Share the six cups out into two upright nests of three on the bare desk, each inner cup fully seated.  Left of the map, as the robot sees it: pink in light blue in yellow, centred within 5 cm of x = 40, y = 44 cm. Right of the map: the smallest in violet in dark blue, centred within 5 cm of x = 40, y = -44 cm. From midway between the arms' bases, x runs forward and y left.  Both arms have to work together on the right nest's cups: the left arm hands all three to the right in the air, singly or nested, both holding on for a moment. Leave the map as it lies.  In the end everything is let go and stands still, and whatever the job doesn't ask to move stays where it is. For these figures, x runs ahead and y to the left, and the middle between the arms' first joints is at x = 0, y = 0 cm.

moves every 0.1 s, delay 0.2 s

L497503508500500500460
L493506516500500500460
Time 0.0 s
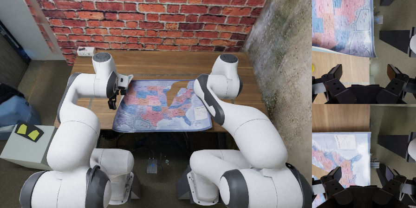C560 R573722377499600497500497400085e573635261 L449720378498600500496500400085e447636260

L487512530500500500460
L483516539500500500465
L479520548500499500474
L477522553499499500483
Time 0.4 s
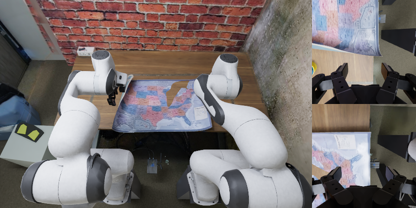C560 R573722377499600497500497400085e573635261 L446723386498600501496501400059e447633269

L477523556499500499492
L477524556
L478525554
L478527553
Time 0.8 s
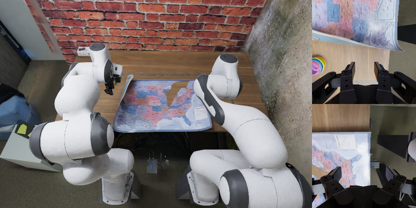C560 R573722377499600497500497400085e573635261 L437733408498600500497500400037e446628296

L479528553500499499500
L478530553
L479532552
L480534551
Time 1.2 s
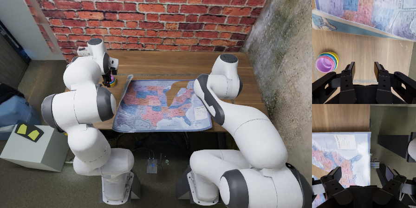C560 R573722377499600497500497400085e573635261 L427745430499600500498500400037e444632322

L482534546
L483534541
L487529532500499499500
L491526526
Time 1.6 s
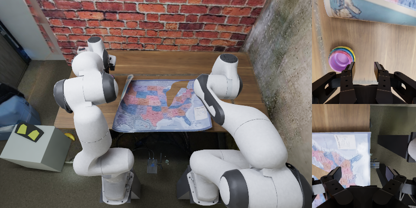C560 R573722377499600497500497400085e573635261 L419760449499600500498500400037e441644344

L495518517
L497513512
L499505505
L500501502
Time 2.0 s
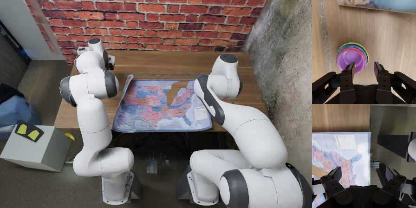C560 R573722377499600497500497400085e573635261 L416770458499600499499499400037e439653355

hold
hold
hold
hold
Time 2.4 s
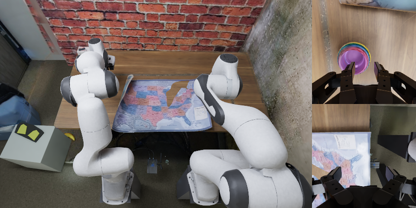C560 R573722377499600497500497400085e573635261 L415770459500600500499500400037e439654356

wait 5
L499508498
L498516496
L498527498
L500531501
L501525502
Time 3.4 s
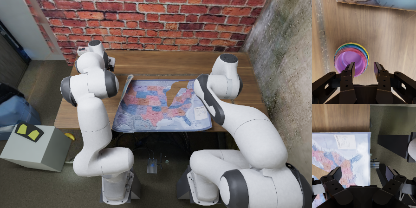C560 R573722377499600497500497400085e573635261 L415775458500600499499499400037e439655357

L500517502
L499505502501500500463
L499501502501500500463
L500500501500500500466
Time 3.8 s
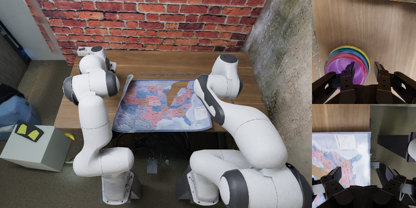C560 R573722377499600497500497400085e573635261 L415784458500600500499500400036e438659360

L500500500500500500475
L500500500500500500483
L500500500500500500483
L500497500500500500483
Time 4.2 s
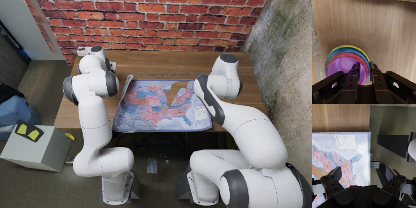C560 R573722377499600497500497400085e573635261 L415784458500600500499500400017e438659360

L500494500
L500489500
L500485500
L500485500
L499488499
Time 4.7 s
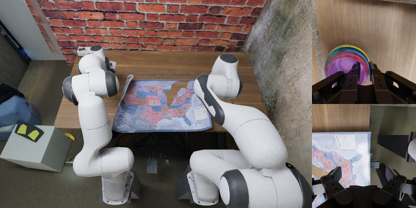C560 R573722377499600497500497400085e573635261 L415781458500600500499500400017e438658359

L499494499
L499498499
hold
hold
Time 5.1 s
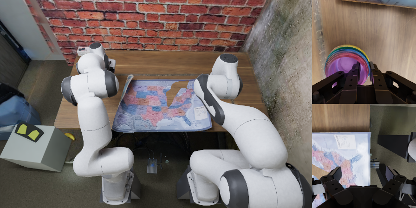C560 R573722377499600497500497400085e573635261 L415778458500600500499500400017e438656358

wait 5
L498498492
L496497483
L494495466
L492494457
L490494445
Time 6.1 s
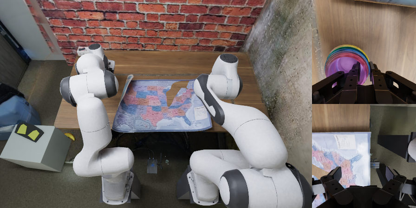C560 R573722377499600497500497400085e573635261 L414777454500600500500500400016e438653354

L489494440
L488497435
L488498436
L488502438
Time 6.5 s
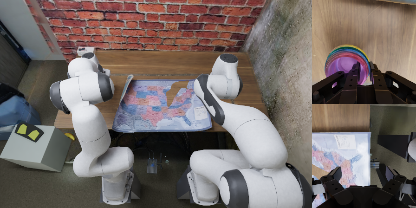C560 R573722377499600497500497400085e573635261 L409774431500600500500500400016e438642341

L489503439
L490508445
L491511451
L493516464
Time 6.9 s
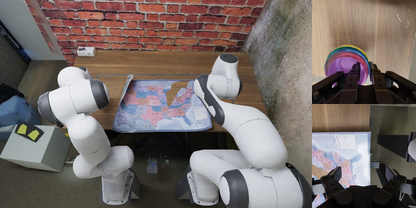C560 R573722377499600497500497400085e573635261 L404775405500600500500500400016e437634327

L495517473
L497514484
L498512490
L498506497500500500518
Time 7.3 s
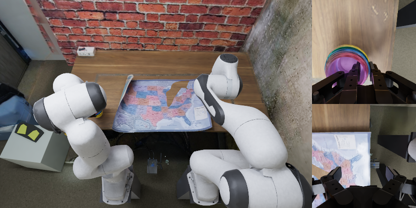C560 R573722377499600497500497400085e573635261 L401781390500600500500500400016e436633323

L499502500500500500518
L500500501500500500518
L500501499500500500510
hold
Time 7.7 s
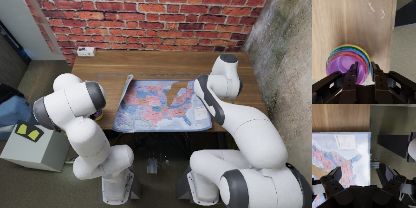C560 R573722377499600497500497400085e573635261 L400784389500600500500500400028e436633324

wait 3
L500495500
L500489500
L500479500
L500474498
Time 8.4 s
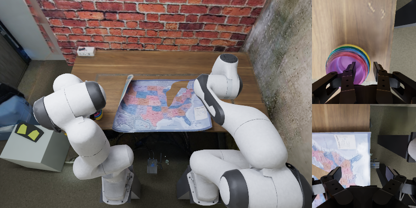C560 R573722377499600497500497400085e573635261 L400783388500600500499500400034e436633324

L502476501
L505481503
L510492511499500499540
L513498516499500499540
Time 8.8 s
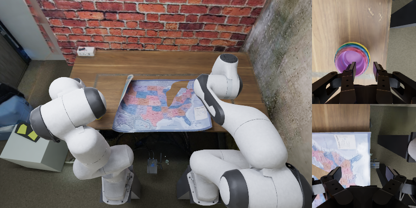C560 R573722377499600497500497400085e573635261 L401773389500600501499501400034e438630315

L513504517500500500540
L511506514500499500540
L506506508500499500531
L503506506500500500522
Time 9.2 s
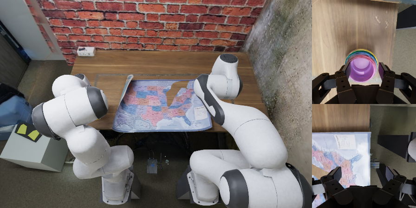C560 R573722377499600497500497400085e573635261 L405773395500600500499500400058e439631317

L501504503500500500514
L502502501500500499506
L501499501
hold
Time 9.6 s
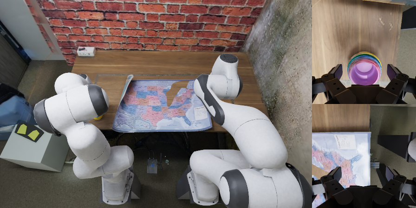C560 R573722377499600497500497400085e573635261 L407775396500600500500500400085e439631320

hold
hold
L501508500
L502516500
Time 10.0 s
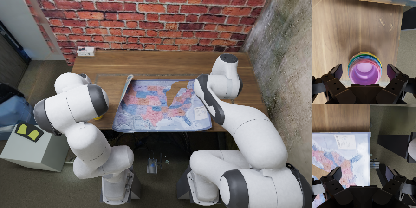C560 R573722377499600497500497400085e573635261 L407775397500600500500500400085e439631320

L501523501
L500523502
L496515502
L493510501
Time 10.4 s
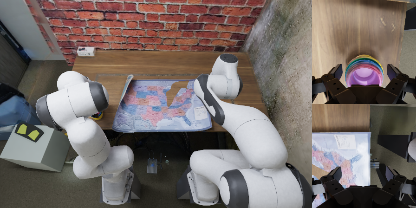C560 R573722377499600497500497400085e573635261 L407781396501600500500500400085e437633325

L489505501
L487503500
L489501501
L491500500
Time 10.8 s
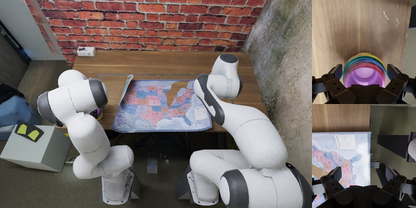C560 R573722377499600497500497400085e573635261 L405785396501600500500500400085e436635329

L495500500499500500460
L497501500499500501460
L498501501500500501460
L499502500500500500460
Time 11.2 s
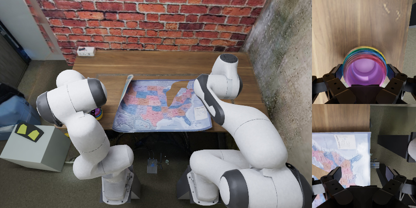C560 R573722377499600497500497400085e573635261 L401785396501600500500500400082e435636330

L499502500500500500460
L500502499500500500460
L500499499
L500497499
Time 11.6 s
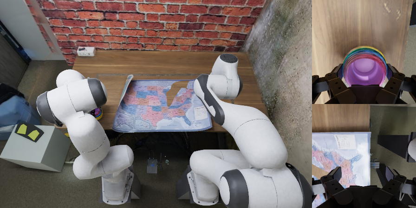C560 R573722377499600497500497400085e573635261 L401785397500600500500500400077e435636330

L500490499
L500484500
L500477500
L500477499
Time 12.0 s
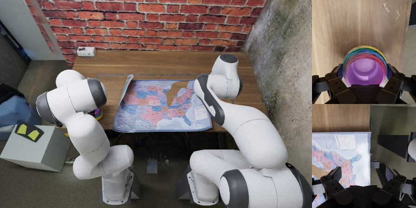C560 R573722377499600497500497400085e573635261 L401783397500600500500500400076e435635328

L500479498
L501481499
L501488499
L501493499
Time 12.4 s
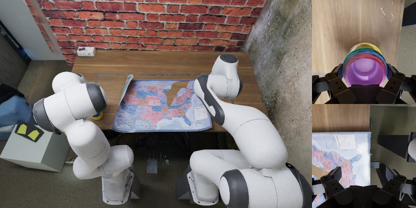C560 R573722377499600497500497400085e573635261 L400774397500600500500500400076e437632321

L500498499
L500498500
L501498500
L501498500
L500498500
L500498500
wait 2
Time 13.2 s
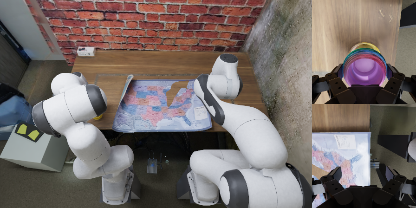C560 R573722377499600497500497400085e573635261 L401772397500600500500500400076e438631319

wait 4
L500498507
L500497515
L500497527
L500500534
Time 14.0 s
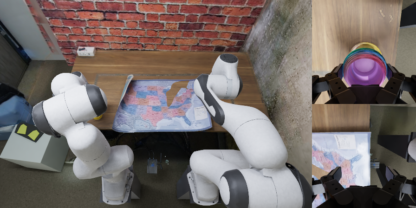C560 R573722377499600497500497400085e573635261 L401771398500600500500500400076e438632320

L500502539
L500502540
L500503538
L500504536
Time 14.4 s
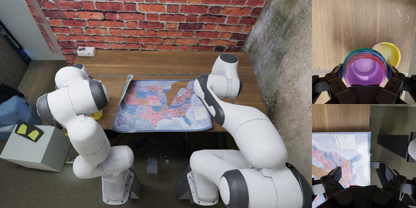C560 R573722377499600497500497400085e573635261 L401771412500600500499500400076e437635328

L500506526
L500506519
L500512509
L500518506
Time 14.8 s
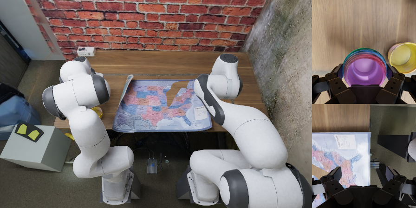C560 R573722377499600497500497400085e573635261 L401772425500600500499500400076e436639337

L500525503
L500526503
L500520502
L500514502
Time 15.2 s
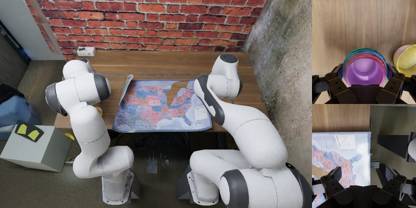C560 R573722377499600497500497400085e573635261 L401778426500600499500499400076e435642342

L500508502
L500505502
L500503502501500500514
L500502502501500500509
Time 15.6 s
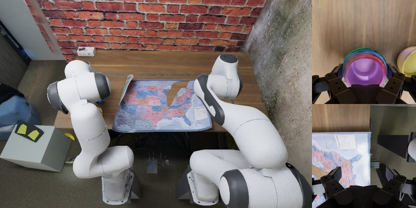C560 R573722377499600497500497400085e573635261 L401784426500600499500499400076e434645345

L500502501500500499509
L501503500
L500499501
L498494501
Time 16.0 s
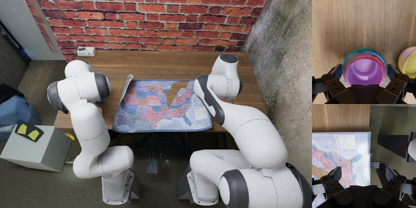C560 R573722377499600497500497400085e573635261 L401785426500600500500500400085e434645345

L499494501
L500497499
hold
hold
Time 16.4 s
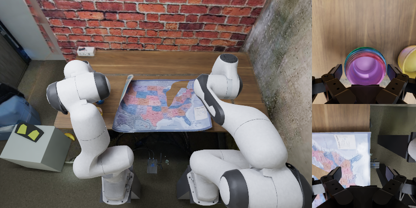C560 R573722377499600497500497400085e573635261 L400783427500600500500500400085e434645345

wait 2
L499501499500500500460
L498500499500500501460
L498500499500500501460
L498500500500500500460
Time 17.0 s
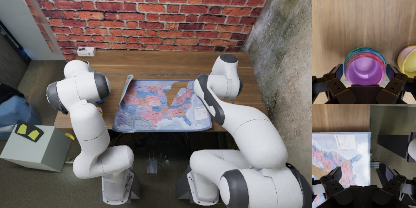C560 R573722377499600497500497400085e573635261 L400783427500600500500500400077e434645345

L499501499500500500460
L499501500500500500460
L499498500500500500460
L499496500
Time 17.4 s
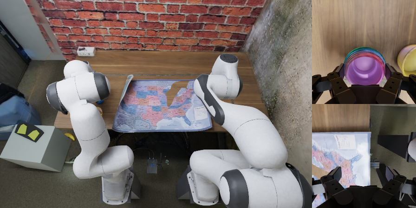C560 R573722377499600497500497400085e573635261 L400783427500600500499500400072e434645345

L500489500
L500483500
L500476499
L500474498
L500476498
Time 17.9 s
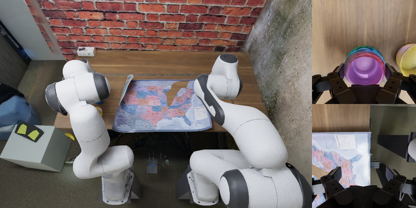C560 R573722377499600497500497400085e573635261 L400780427500600500499500400072e434643343

L501479499
L500488499
L500494499
L500498500
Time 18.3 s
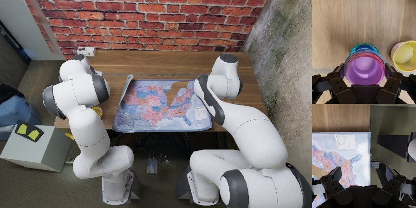C560 R573722377499600497500497400085e573635261 L400770427500600500499500400072e435640337

hold
hold
hold
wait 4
L500498489
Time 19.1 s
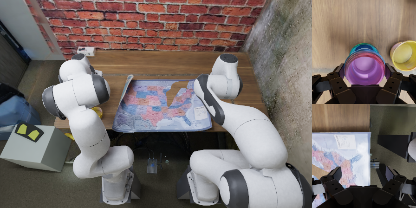C560 R573722377499600497500497400085e573635261 L400769427500600500499500400072e436639336

L501496478
L502496462
L502498456
L501502452
L501503454
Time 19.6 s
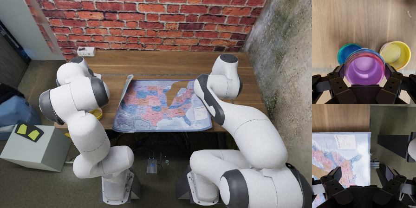C560 R573722377499600497500497400085e573635261 L400768416500600499500499400072e437635329

L501504465
L501505475
L500513489
L500520495
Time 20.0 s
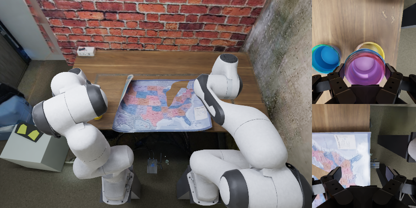C560 R573722377499600497500497400085e573635261 L401769399500600499500499400072e438631319

L499526499
L500528501
L500521502
L500515502
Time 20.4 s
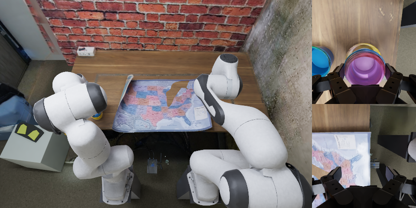C560 R573722377499600497500497400085e573635261 L401777396500600499500499400072e437633323

L499507502
L500505501
L500503501501500500514
L500502501501500500513
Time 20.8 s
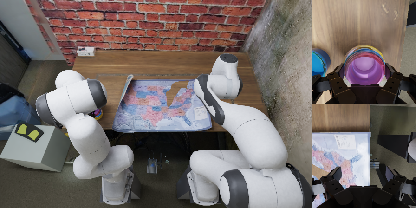C560 R573722377499600497500497400085e573635261 L401782396500600499500499400072e436635328

L500501500501500500513
L500501500500500500508
L499498500
L498495500
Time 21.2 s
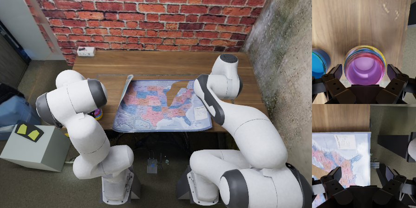C560 R573722377499600497500497400085e573635261 L401783397500600500500500400085e436635328

L499495500
L500498500
L500501499
hold
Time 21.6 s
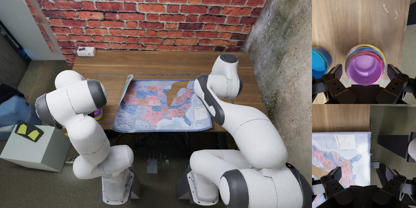C560 R573722377499600497500497400085e573635261 L400781397500600500500500400085e436634327

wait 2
L499500500500500500460
L498501501500500500460
L498501501500500500460
L499501501500500500460
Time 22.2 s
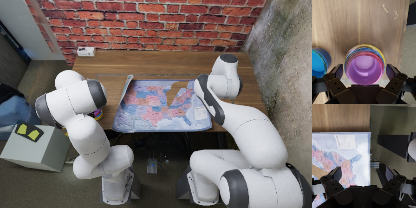C560 R573722377499600497500497400085e573635261 L400782397500600500500500400082e436635327

L500501500500500500460
L500501500500500500460
L500498500500500500460
L500496500
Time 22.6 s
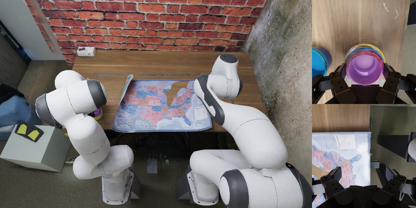C560 R573722377499600497500497400085e573635261 L400782397500600500500500400067e435635327

L500489500
L500484499
L500475499
L501470498
L501471499
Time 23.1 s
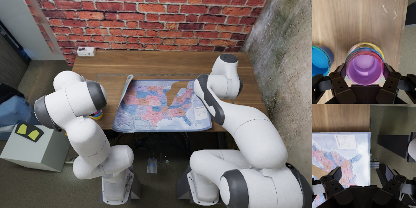C560 R573722377499600497500497400085e573635261 L400777397500600500500500400067e436633324

L501475499
L500487499
L500493500
L501498500
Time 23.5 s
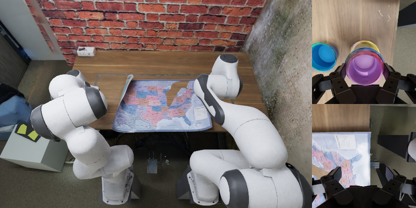C560 R573722377499600497500497400085e573635261 L400767397500600500500500400067e438630315

hold
hold
hold
hold
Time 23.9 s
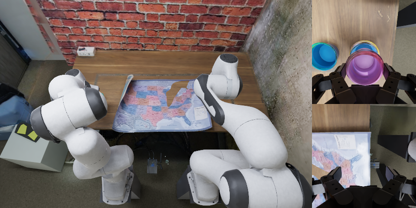C560 R573722377499600497500497400085e573635261 L400766397500600500500500400067e439630314

hold
L500497507
L499497515
L499497527
L500500533
L500501538
L500502539
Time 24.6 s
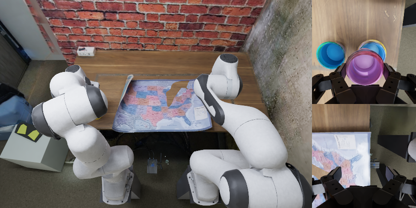C560 R573722377499600497500497400085e573635261 L400764404499600500500500400067e438631318

L499503538
L500504536
L500505526
L500505518
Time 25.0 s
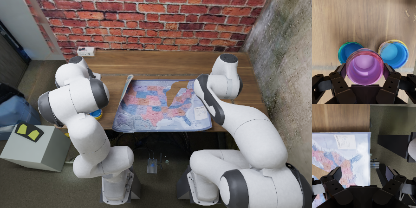C560 R573722377499600497500497400085e573635261 L400765420499600500500500400067e437635329

L500514509
L500522506
L501531503
L500531502
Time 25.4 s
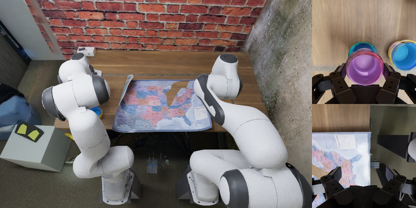C560 R573722377499600497500497400085e573635261 L400769426499600499500499400067e436639336

L500523502
L500517502
L501509502
L500506501
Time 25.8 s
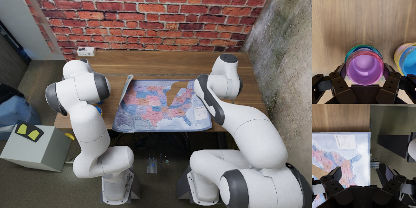C560 R573722377499600497500497400085e573635261 L400779426499600499500499400067e435643343

L500503501501500499518
L500502501501500499518
L501502501500500499518
L501502501500500500512
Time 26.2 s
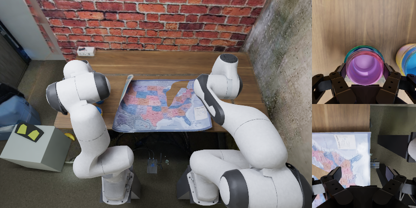C560 R573722377499600497500497400085e573635261 L400782427500600500500500400070e434644344

L500500501
L500497501
L500497500
L500498499
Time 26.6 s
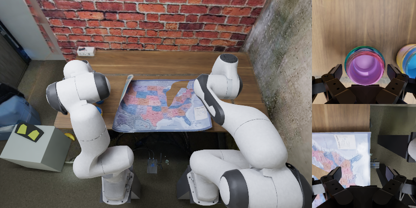C560 R573722377499600497500497400085e573635261 L400782427500600500500500400085e434644344

hold
hold
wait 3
L500500499500501500460
L500500499500501499460
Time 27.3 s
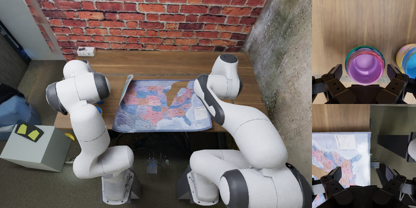C560 R573722377499600497500497400085e573635261 L400781427500600500500500400085e434644344

L500500499500500499460
L500500500500500500460
L501500500500500500460
L500501500500500500460
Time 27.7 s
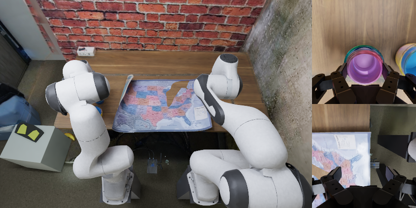C560 R573722377499600497500497400085e573635261 L399781426500600500500500400064e434644343

L499498500500500500460
L499496500500500500460
L500489500
L500484500
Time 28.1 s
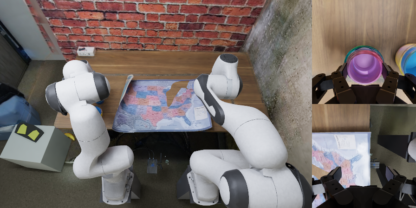C560 R573722377499600497500497400085e573635261 L400781426500600500499500400062e434643343

L500475499
L500470499
L500471499
L500476499
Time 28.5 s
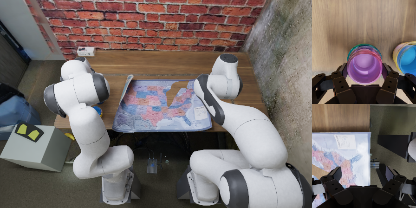C560 R573722377499600497500497400085e573635261 L400773427500600500499500400062e435641339

L499488499
L500495500
hold
hold
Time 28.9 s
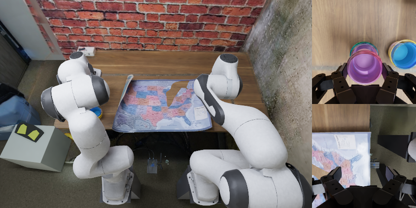C560 R573722377499600497500497400085e573635261 L400765427500600500499500400062e436638334

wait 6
L500498490
L500497479
L501496463
L501497456
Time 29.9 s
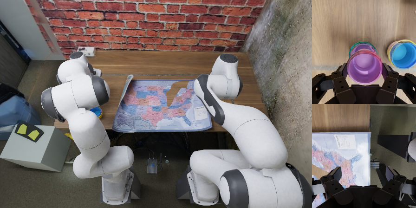C560 R573722377499600497500497400085e573635261 L399765426500600499500499400062e436638334

L501501453
L501502454
L501504465
L501505475
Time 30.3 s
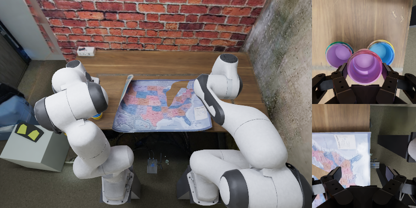C560 R573722377499600497500497400085e573635261 L400764407500600499500499400062e438632321

L500514488
L500522494
L499529499
L499531501
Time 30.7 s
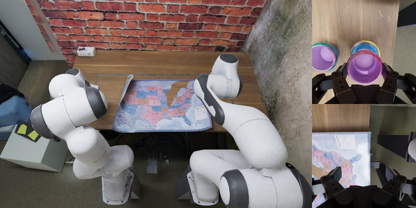C560 R573722377499600497500497400085e573635261 L400767397500600499500499400062e438630315

L500524501
L501517501
L501508501
L500505501
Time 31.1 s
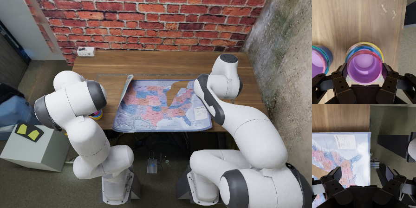C560 R573722377499600497500497400085e573635261 L400779397500600499500499400062e436634325

L500502501501500500522
L500501501501500500522
L500501500501500500522
L500501500500500500516
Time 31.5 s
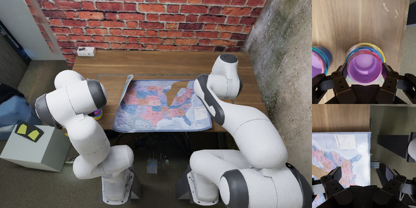C560 R573722377499600497500497400085e573635261 L400781397500600500500500400065e436634327

L500499500500500500508
L501496500
L501496500
L501498499
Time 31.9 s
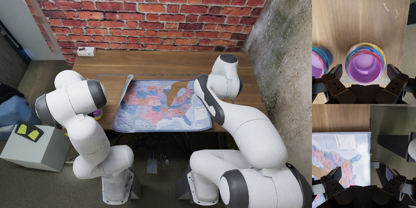C560 R573722377499600497500497400085e573635261 L400781397500600500500500400084e436634327

L500500499
hold
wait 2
L499501500500500500460
L499501500501501500460
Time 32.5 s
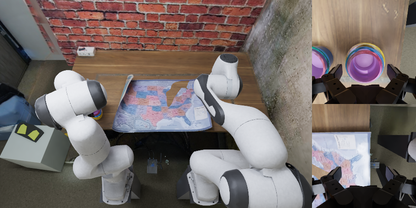C560 R573722377499600497500497400085e573635261 L400780397500600500500500400084e436634326

L500501501501501500460
L500501500500500499460
L501500500500500499460
L500500500500500500460
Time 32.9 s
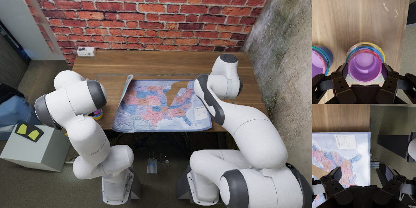C560 R573722377499600497500497400085e573635261 L399780397500600500499500400063e436634326

L500498500500500500460
L500496500500500500460
L500489500
L500483500
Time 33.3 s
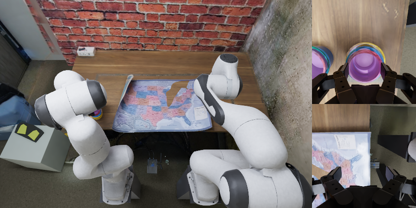C560 R573722377499600497500497400085e573635261 L399780397500600500499500400058e436634326

L500474499
L499468498
L500470498
L500474499
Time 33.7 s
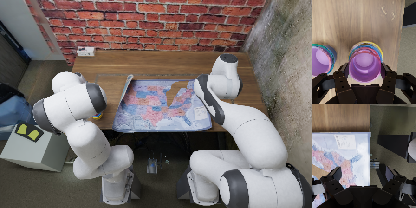C560 R573722377499600497500497400085e573635261 L400772398500600500499500400058e437632320

L500487499
L499493500
hold
hold
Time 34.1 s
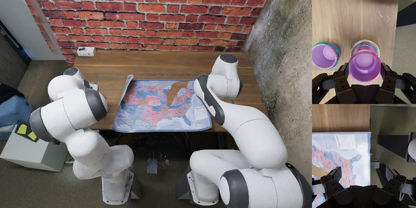C560 R573722377499600497500497400085e573635261 L400764397500600500499500400058e439630313

hold
hold
hold
hold
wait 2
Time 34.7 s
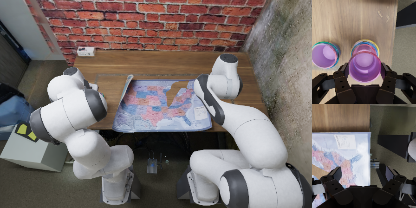C560 R573722377499600497500497400085e573635261 L399763397500600500499500400058e439630313

L500499510
L500497520
L500498536
L501500544
L500503548
L500504547
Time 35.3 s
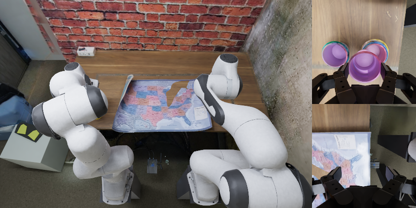C560 R573722377499600497500497400085e573635261 L399762407500600500499500400058e438631319

L499505535
L500506525
L500515512
L500524507
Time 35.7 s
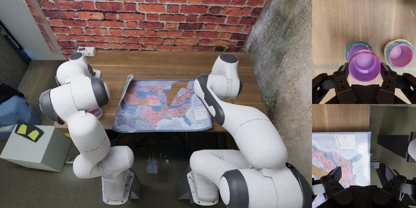C560 R573722377499600497500497400085e573635261 L400764424500600500499500400058e437637332

L501532503
L500532503
L500524502
L500518501
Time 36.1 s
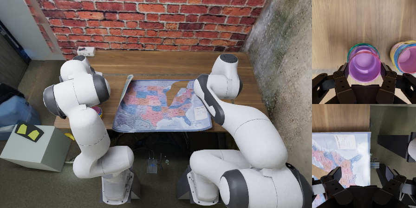C560 R573722377499600497500497400085e573635261 L400773426500600499499499400058e435640339

L500510501
L500506501
L500503501500500500527
L501503501500500500527
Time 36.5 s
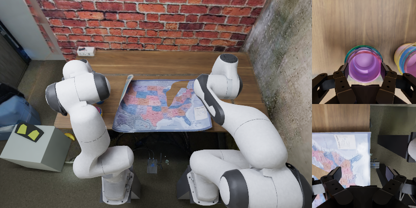C560 R573722377499600497500497400085e573635261 L400780426500600500499500400058e434643343

L501502501500500500527
L500502501501500500521
L500501501501500500512
L500502501
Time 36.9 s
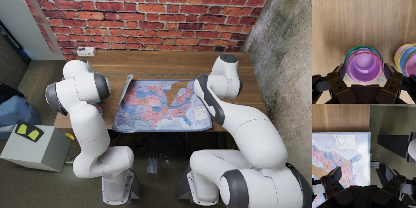C560 R573722377499600497500497400085e573635261 L400780426500600500499500400077e434643343

hold
hold
hold
hold
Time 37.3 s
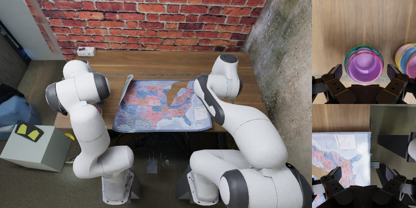C560 R573722377499600497500497400085e573635261 L400780426500600500499500400085e434643343

hold
L496499500500500493500
L493498501500500486500
L486499501500500478500
L485502501500500475500
L487506502500501471500
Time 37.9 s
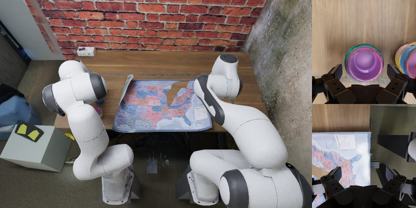C560 R573722377499600497500497400085e573635261 L398780426514599500500500400085e429645344

L488508503500501469500
L492508504500500469500
L495508503500500470500
L503507503500501472500
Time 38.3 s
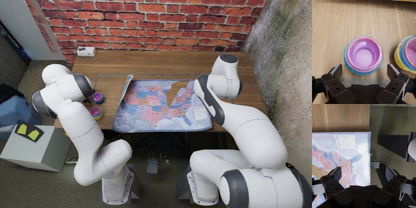C560 R573722377499600497500497400085e573635261 L393782426549587500500500400085e415654347

L506506503501501474500
L507505502500500481500
L507504501500500487500
L505500502499501494500
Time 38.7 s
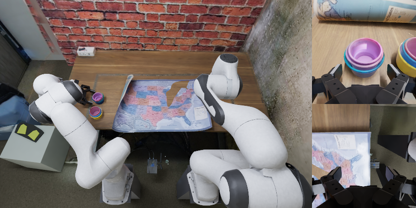C560 R573722377499600497500497400085e573635261 L394786426582557500500500400085e398674351

L502498501
hold
L500499498
hold
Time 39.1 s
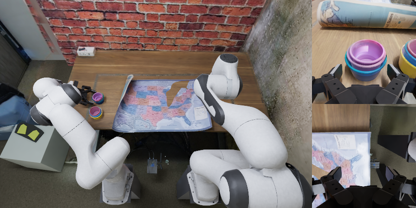C560 R573722377499600497500497400085e573635261 L395787427587549500500500400085e394681352

hold
hold
hold
hold
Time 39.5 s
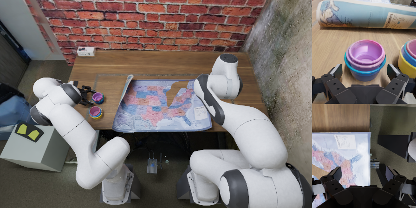C560 R573722377499600497500497400085e573635261 L395787427587550499499500400085e394681352

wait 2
L505504500
L510507500
L514509500
L514508501
L510505501
L506503501
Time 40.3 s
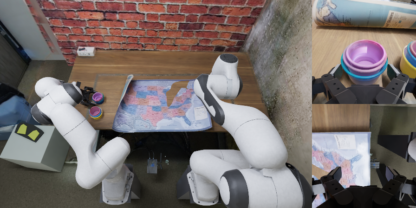C560 R573722377499600497500497400085e573635261 L398789426587550498499499400085e395680352

L502501501501499500460
L500500501501499500460
L500500501501500500460
L500501500501500500460
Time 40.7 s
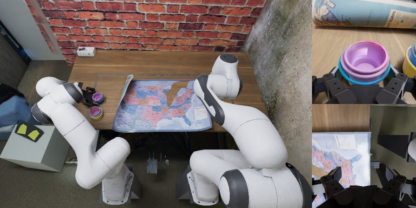C560 R573722377499600497500497400085e573635261 L401791426587550499499499400078e396679353

L501499500500500500460
L501497500500500500460
L500492501
L500487501
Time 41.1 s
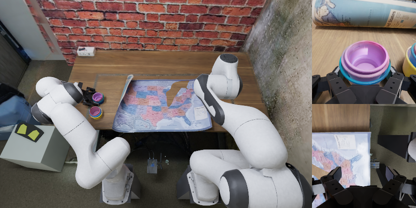C560 R573722377499600497500497400085e573635261 L401790426587550499499500400074e396679353

L500490500
L501497499
hold
hold
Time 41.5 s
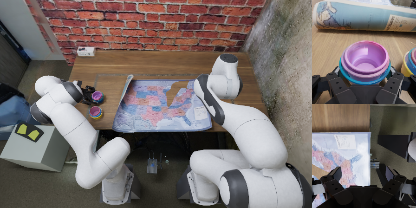C560 R573722377499600497500497400085e573635261 L401787427587550499499500400074e397677352

hold
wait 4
L500491500
L501482500
R495501503500500502500 L505466499
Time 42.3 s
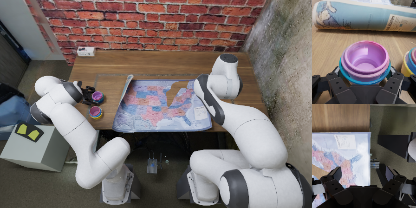C560 R573722377499600497500497400085e573635261 L401787427587550499499500400074e397676352

R490502506500500504500 L510458498
R483503510500500505500 L520450496
R479504513500500505500 L528446494
R472505516500500506500 L543453491
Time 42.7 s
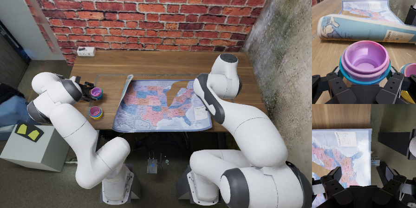C560 R571723378496600497500497400085e573635262 L403775427587550499499500400074e399669349

R468507518500500507500 L553462490
R466508520500501507500 L563481488
R467508520500501507500 L565492488
R467507519501500507500 L565500487
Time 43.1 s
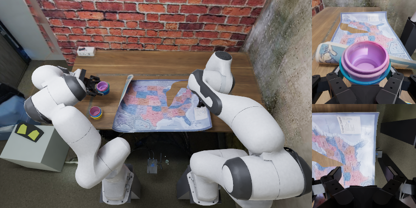C560 R559725385486599498500498400085e575632270 L423754423587550498498500400074e412650340

R466508518501500507500 L565501488
R466509517500500508500 L565501488
R466510517500500508500 L565501488
R467511518500500508500 L565502488
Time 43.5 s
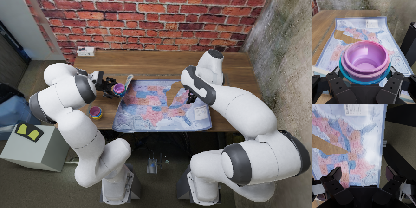C560 R546728392477597499500499400085e575629279 L447753418587549498498499400074e423641335

R466512516501500507500 L565502489
R466513515501500507500 L564502489
R467514515500500507500 L564503490
R470514513500500507500 L558503490
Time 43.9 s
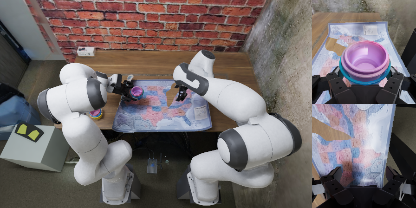C560 R532732399467594499500499400085e573628291 L475753413587550498498499400074e434636331

R473513512500500507500 L553503492
R477511507501501507500 L541502494
R481510505501500506500 L533502495
R488508504501500505500 L522501496
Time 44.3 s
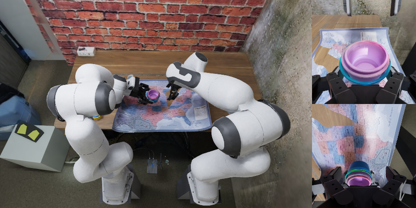C560 R520738404458591499500499400085e570628301 L500754408587550498499499400073e443634329

R491506503500500505500 L516501498
R496502503 L507500500
R498501501
hold
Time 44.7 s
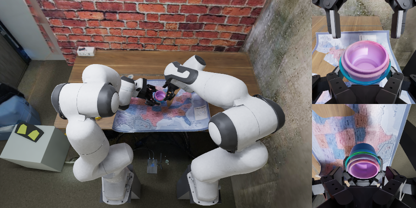C560 R514742406450587500499500400085e569628306 L512755406587550499499500400073e446634329

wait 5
R496505501
R492509502
R490514502
R491515501
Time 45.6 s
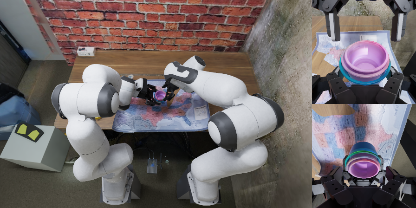C560 R513743406450586500499500400085e568629307 L512755406587550499499500400073e446634329

R493512500
R494509500
R496505500
R497504500
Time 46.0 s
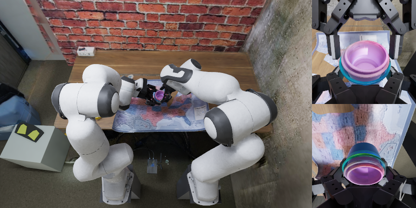C560 R510748406450587500499500400085e566629311 L512755406587550499499500400073e446634329

R499502500500500500460
R499500500500500500460
R500499501500500500460
R500500500500500500460
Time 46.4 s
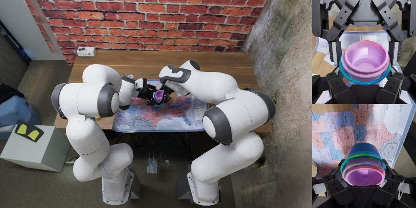C560 R509750406450587500499500400081e565630312 L512755406587550499499500400073e446634329

R500500500500500500460
R500499500500500500460
hold
hold
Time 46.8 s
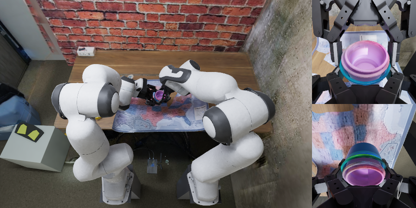C560 R508750406450587500499500400077e565630312 L512755406587550499499500400073e446634329

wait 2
L500500499500500500514
L500500499500500500512
L500500499500500500512
L499501500500499500506
R509501499 L492497501
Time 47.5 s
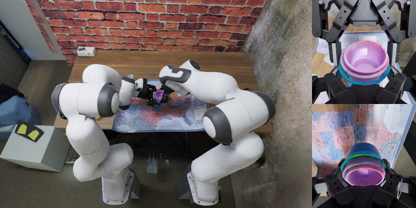C560 R508750406450587500499500400077e565630312 L512755406587550499499500400079e446634329

R517501498 L486494500
R532500497 L476486499
R540499496 L471483497
R552500494 L467481497
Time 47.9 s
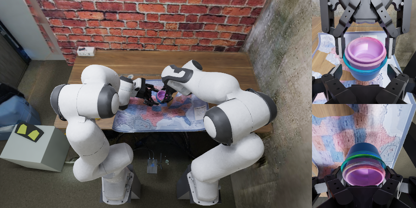C560 R513750406450587500499500400077e567629311 L508753406587550500500500400085e446633326

R559500493 L467481496
R564500493 L469482495
R564500494 L471483494
R563501494 L477487495
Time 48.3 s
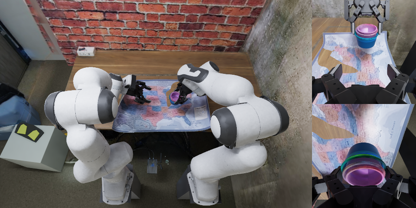C560 R536750404450587500499500400077e572628306 L495745405587550500500500400085e446631319

R563502493 L481489496
R563502493 L487493497
R563502494 L490494498
R564503495 L495498499
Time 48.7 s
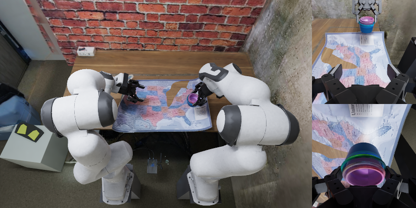C560 R563751400450587500499500400077e576628304 L486739404587549500500500400085e446630314

R563504495
R563506495
R563508496
R561516496
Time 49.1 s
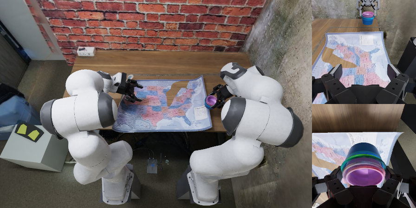C560 R591752397450587501499500400077e580629308 L484738403587550500500500400085e446629313

R558523496
R537537498
R519546501
R504547503
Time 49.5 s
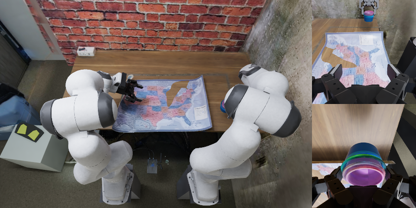C560 R615760394450587500499499400077e585633321 L484739403587550500500500400085e446629314

R502542504
R502531503
R502526502
R501519502
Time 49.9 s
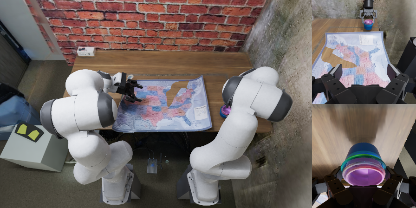C560 R618778394450587499500499400077e588640335 L484739403587550500500500400085e446629314

R500513502
R500506501
R501502501
R501500501501500500514
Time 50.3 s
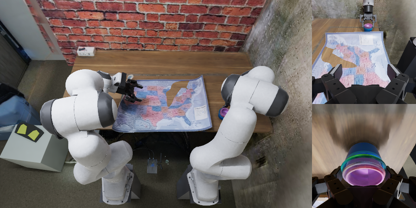C560 R618785394450586499500499400077e590643340 L484739403587550500500500400085e446629314

R500500501501500500508
R500500501500500500508
hold
hold
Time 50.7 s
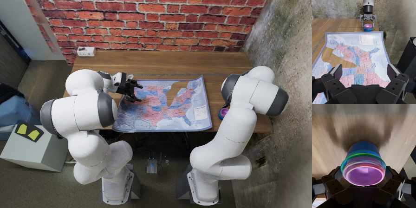C560 R619785395450586500500500400084e590643340 L484739403587550500500500400085e446629314

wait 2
R502497500
R504493500
R510482500
R515473499
R519465499
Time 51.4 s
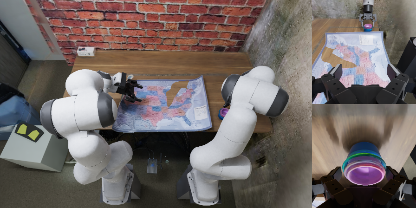C560 R620784395450587500500499400085e590643339 L484739403587550500500500400085e446629314

R520464499
R517469499
R514475499
R508485499
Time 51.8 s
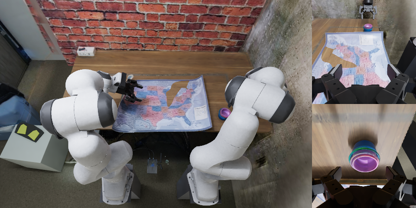C560 R627772395450587500499500400085e590639334 L484739403587550500500500400085e446629314

R505490499
R502496499
R501498499
hold
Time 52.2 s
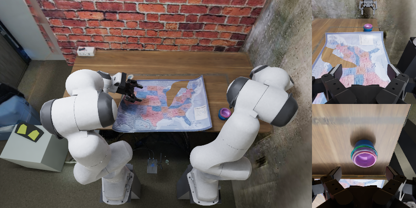C560 R631764395450587500499500400085e591638331 L484739403587550500500500400085e446629314

hold
hold
hold
hold
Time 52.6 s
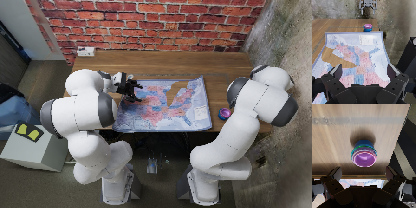C560 R631764395450586500500499400085e591638330 L484739403587550500500500400085e446629314

hold
hold
hold
hold
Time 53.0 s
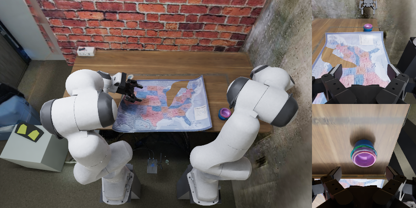C560 R631764395450586500500499400085e591638330 L484739403587550500500500400085e446629314

hold
hold
hold
hold
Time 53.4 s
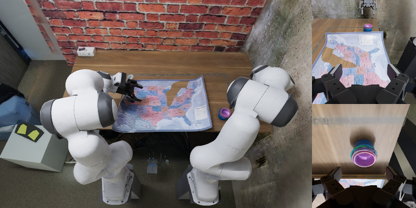C560 R631764395450586500500499400085e591638330 L484739403587550500500500400085e446629314

done
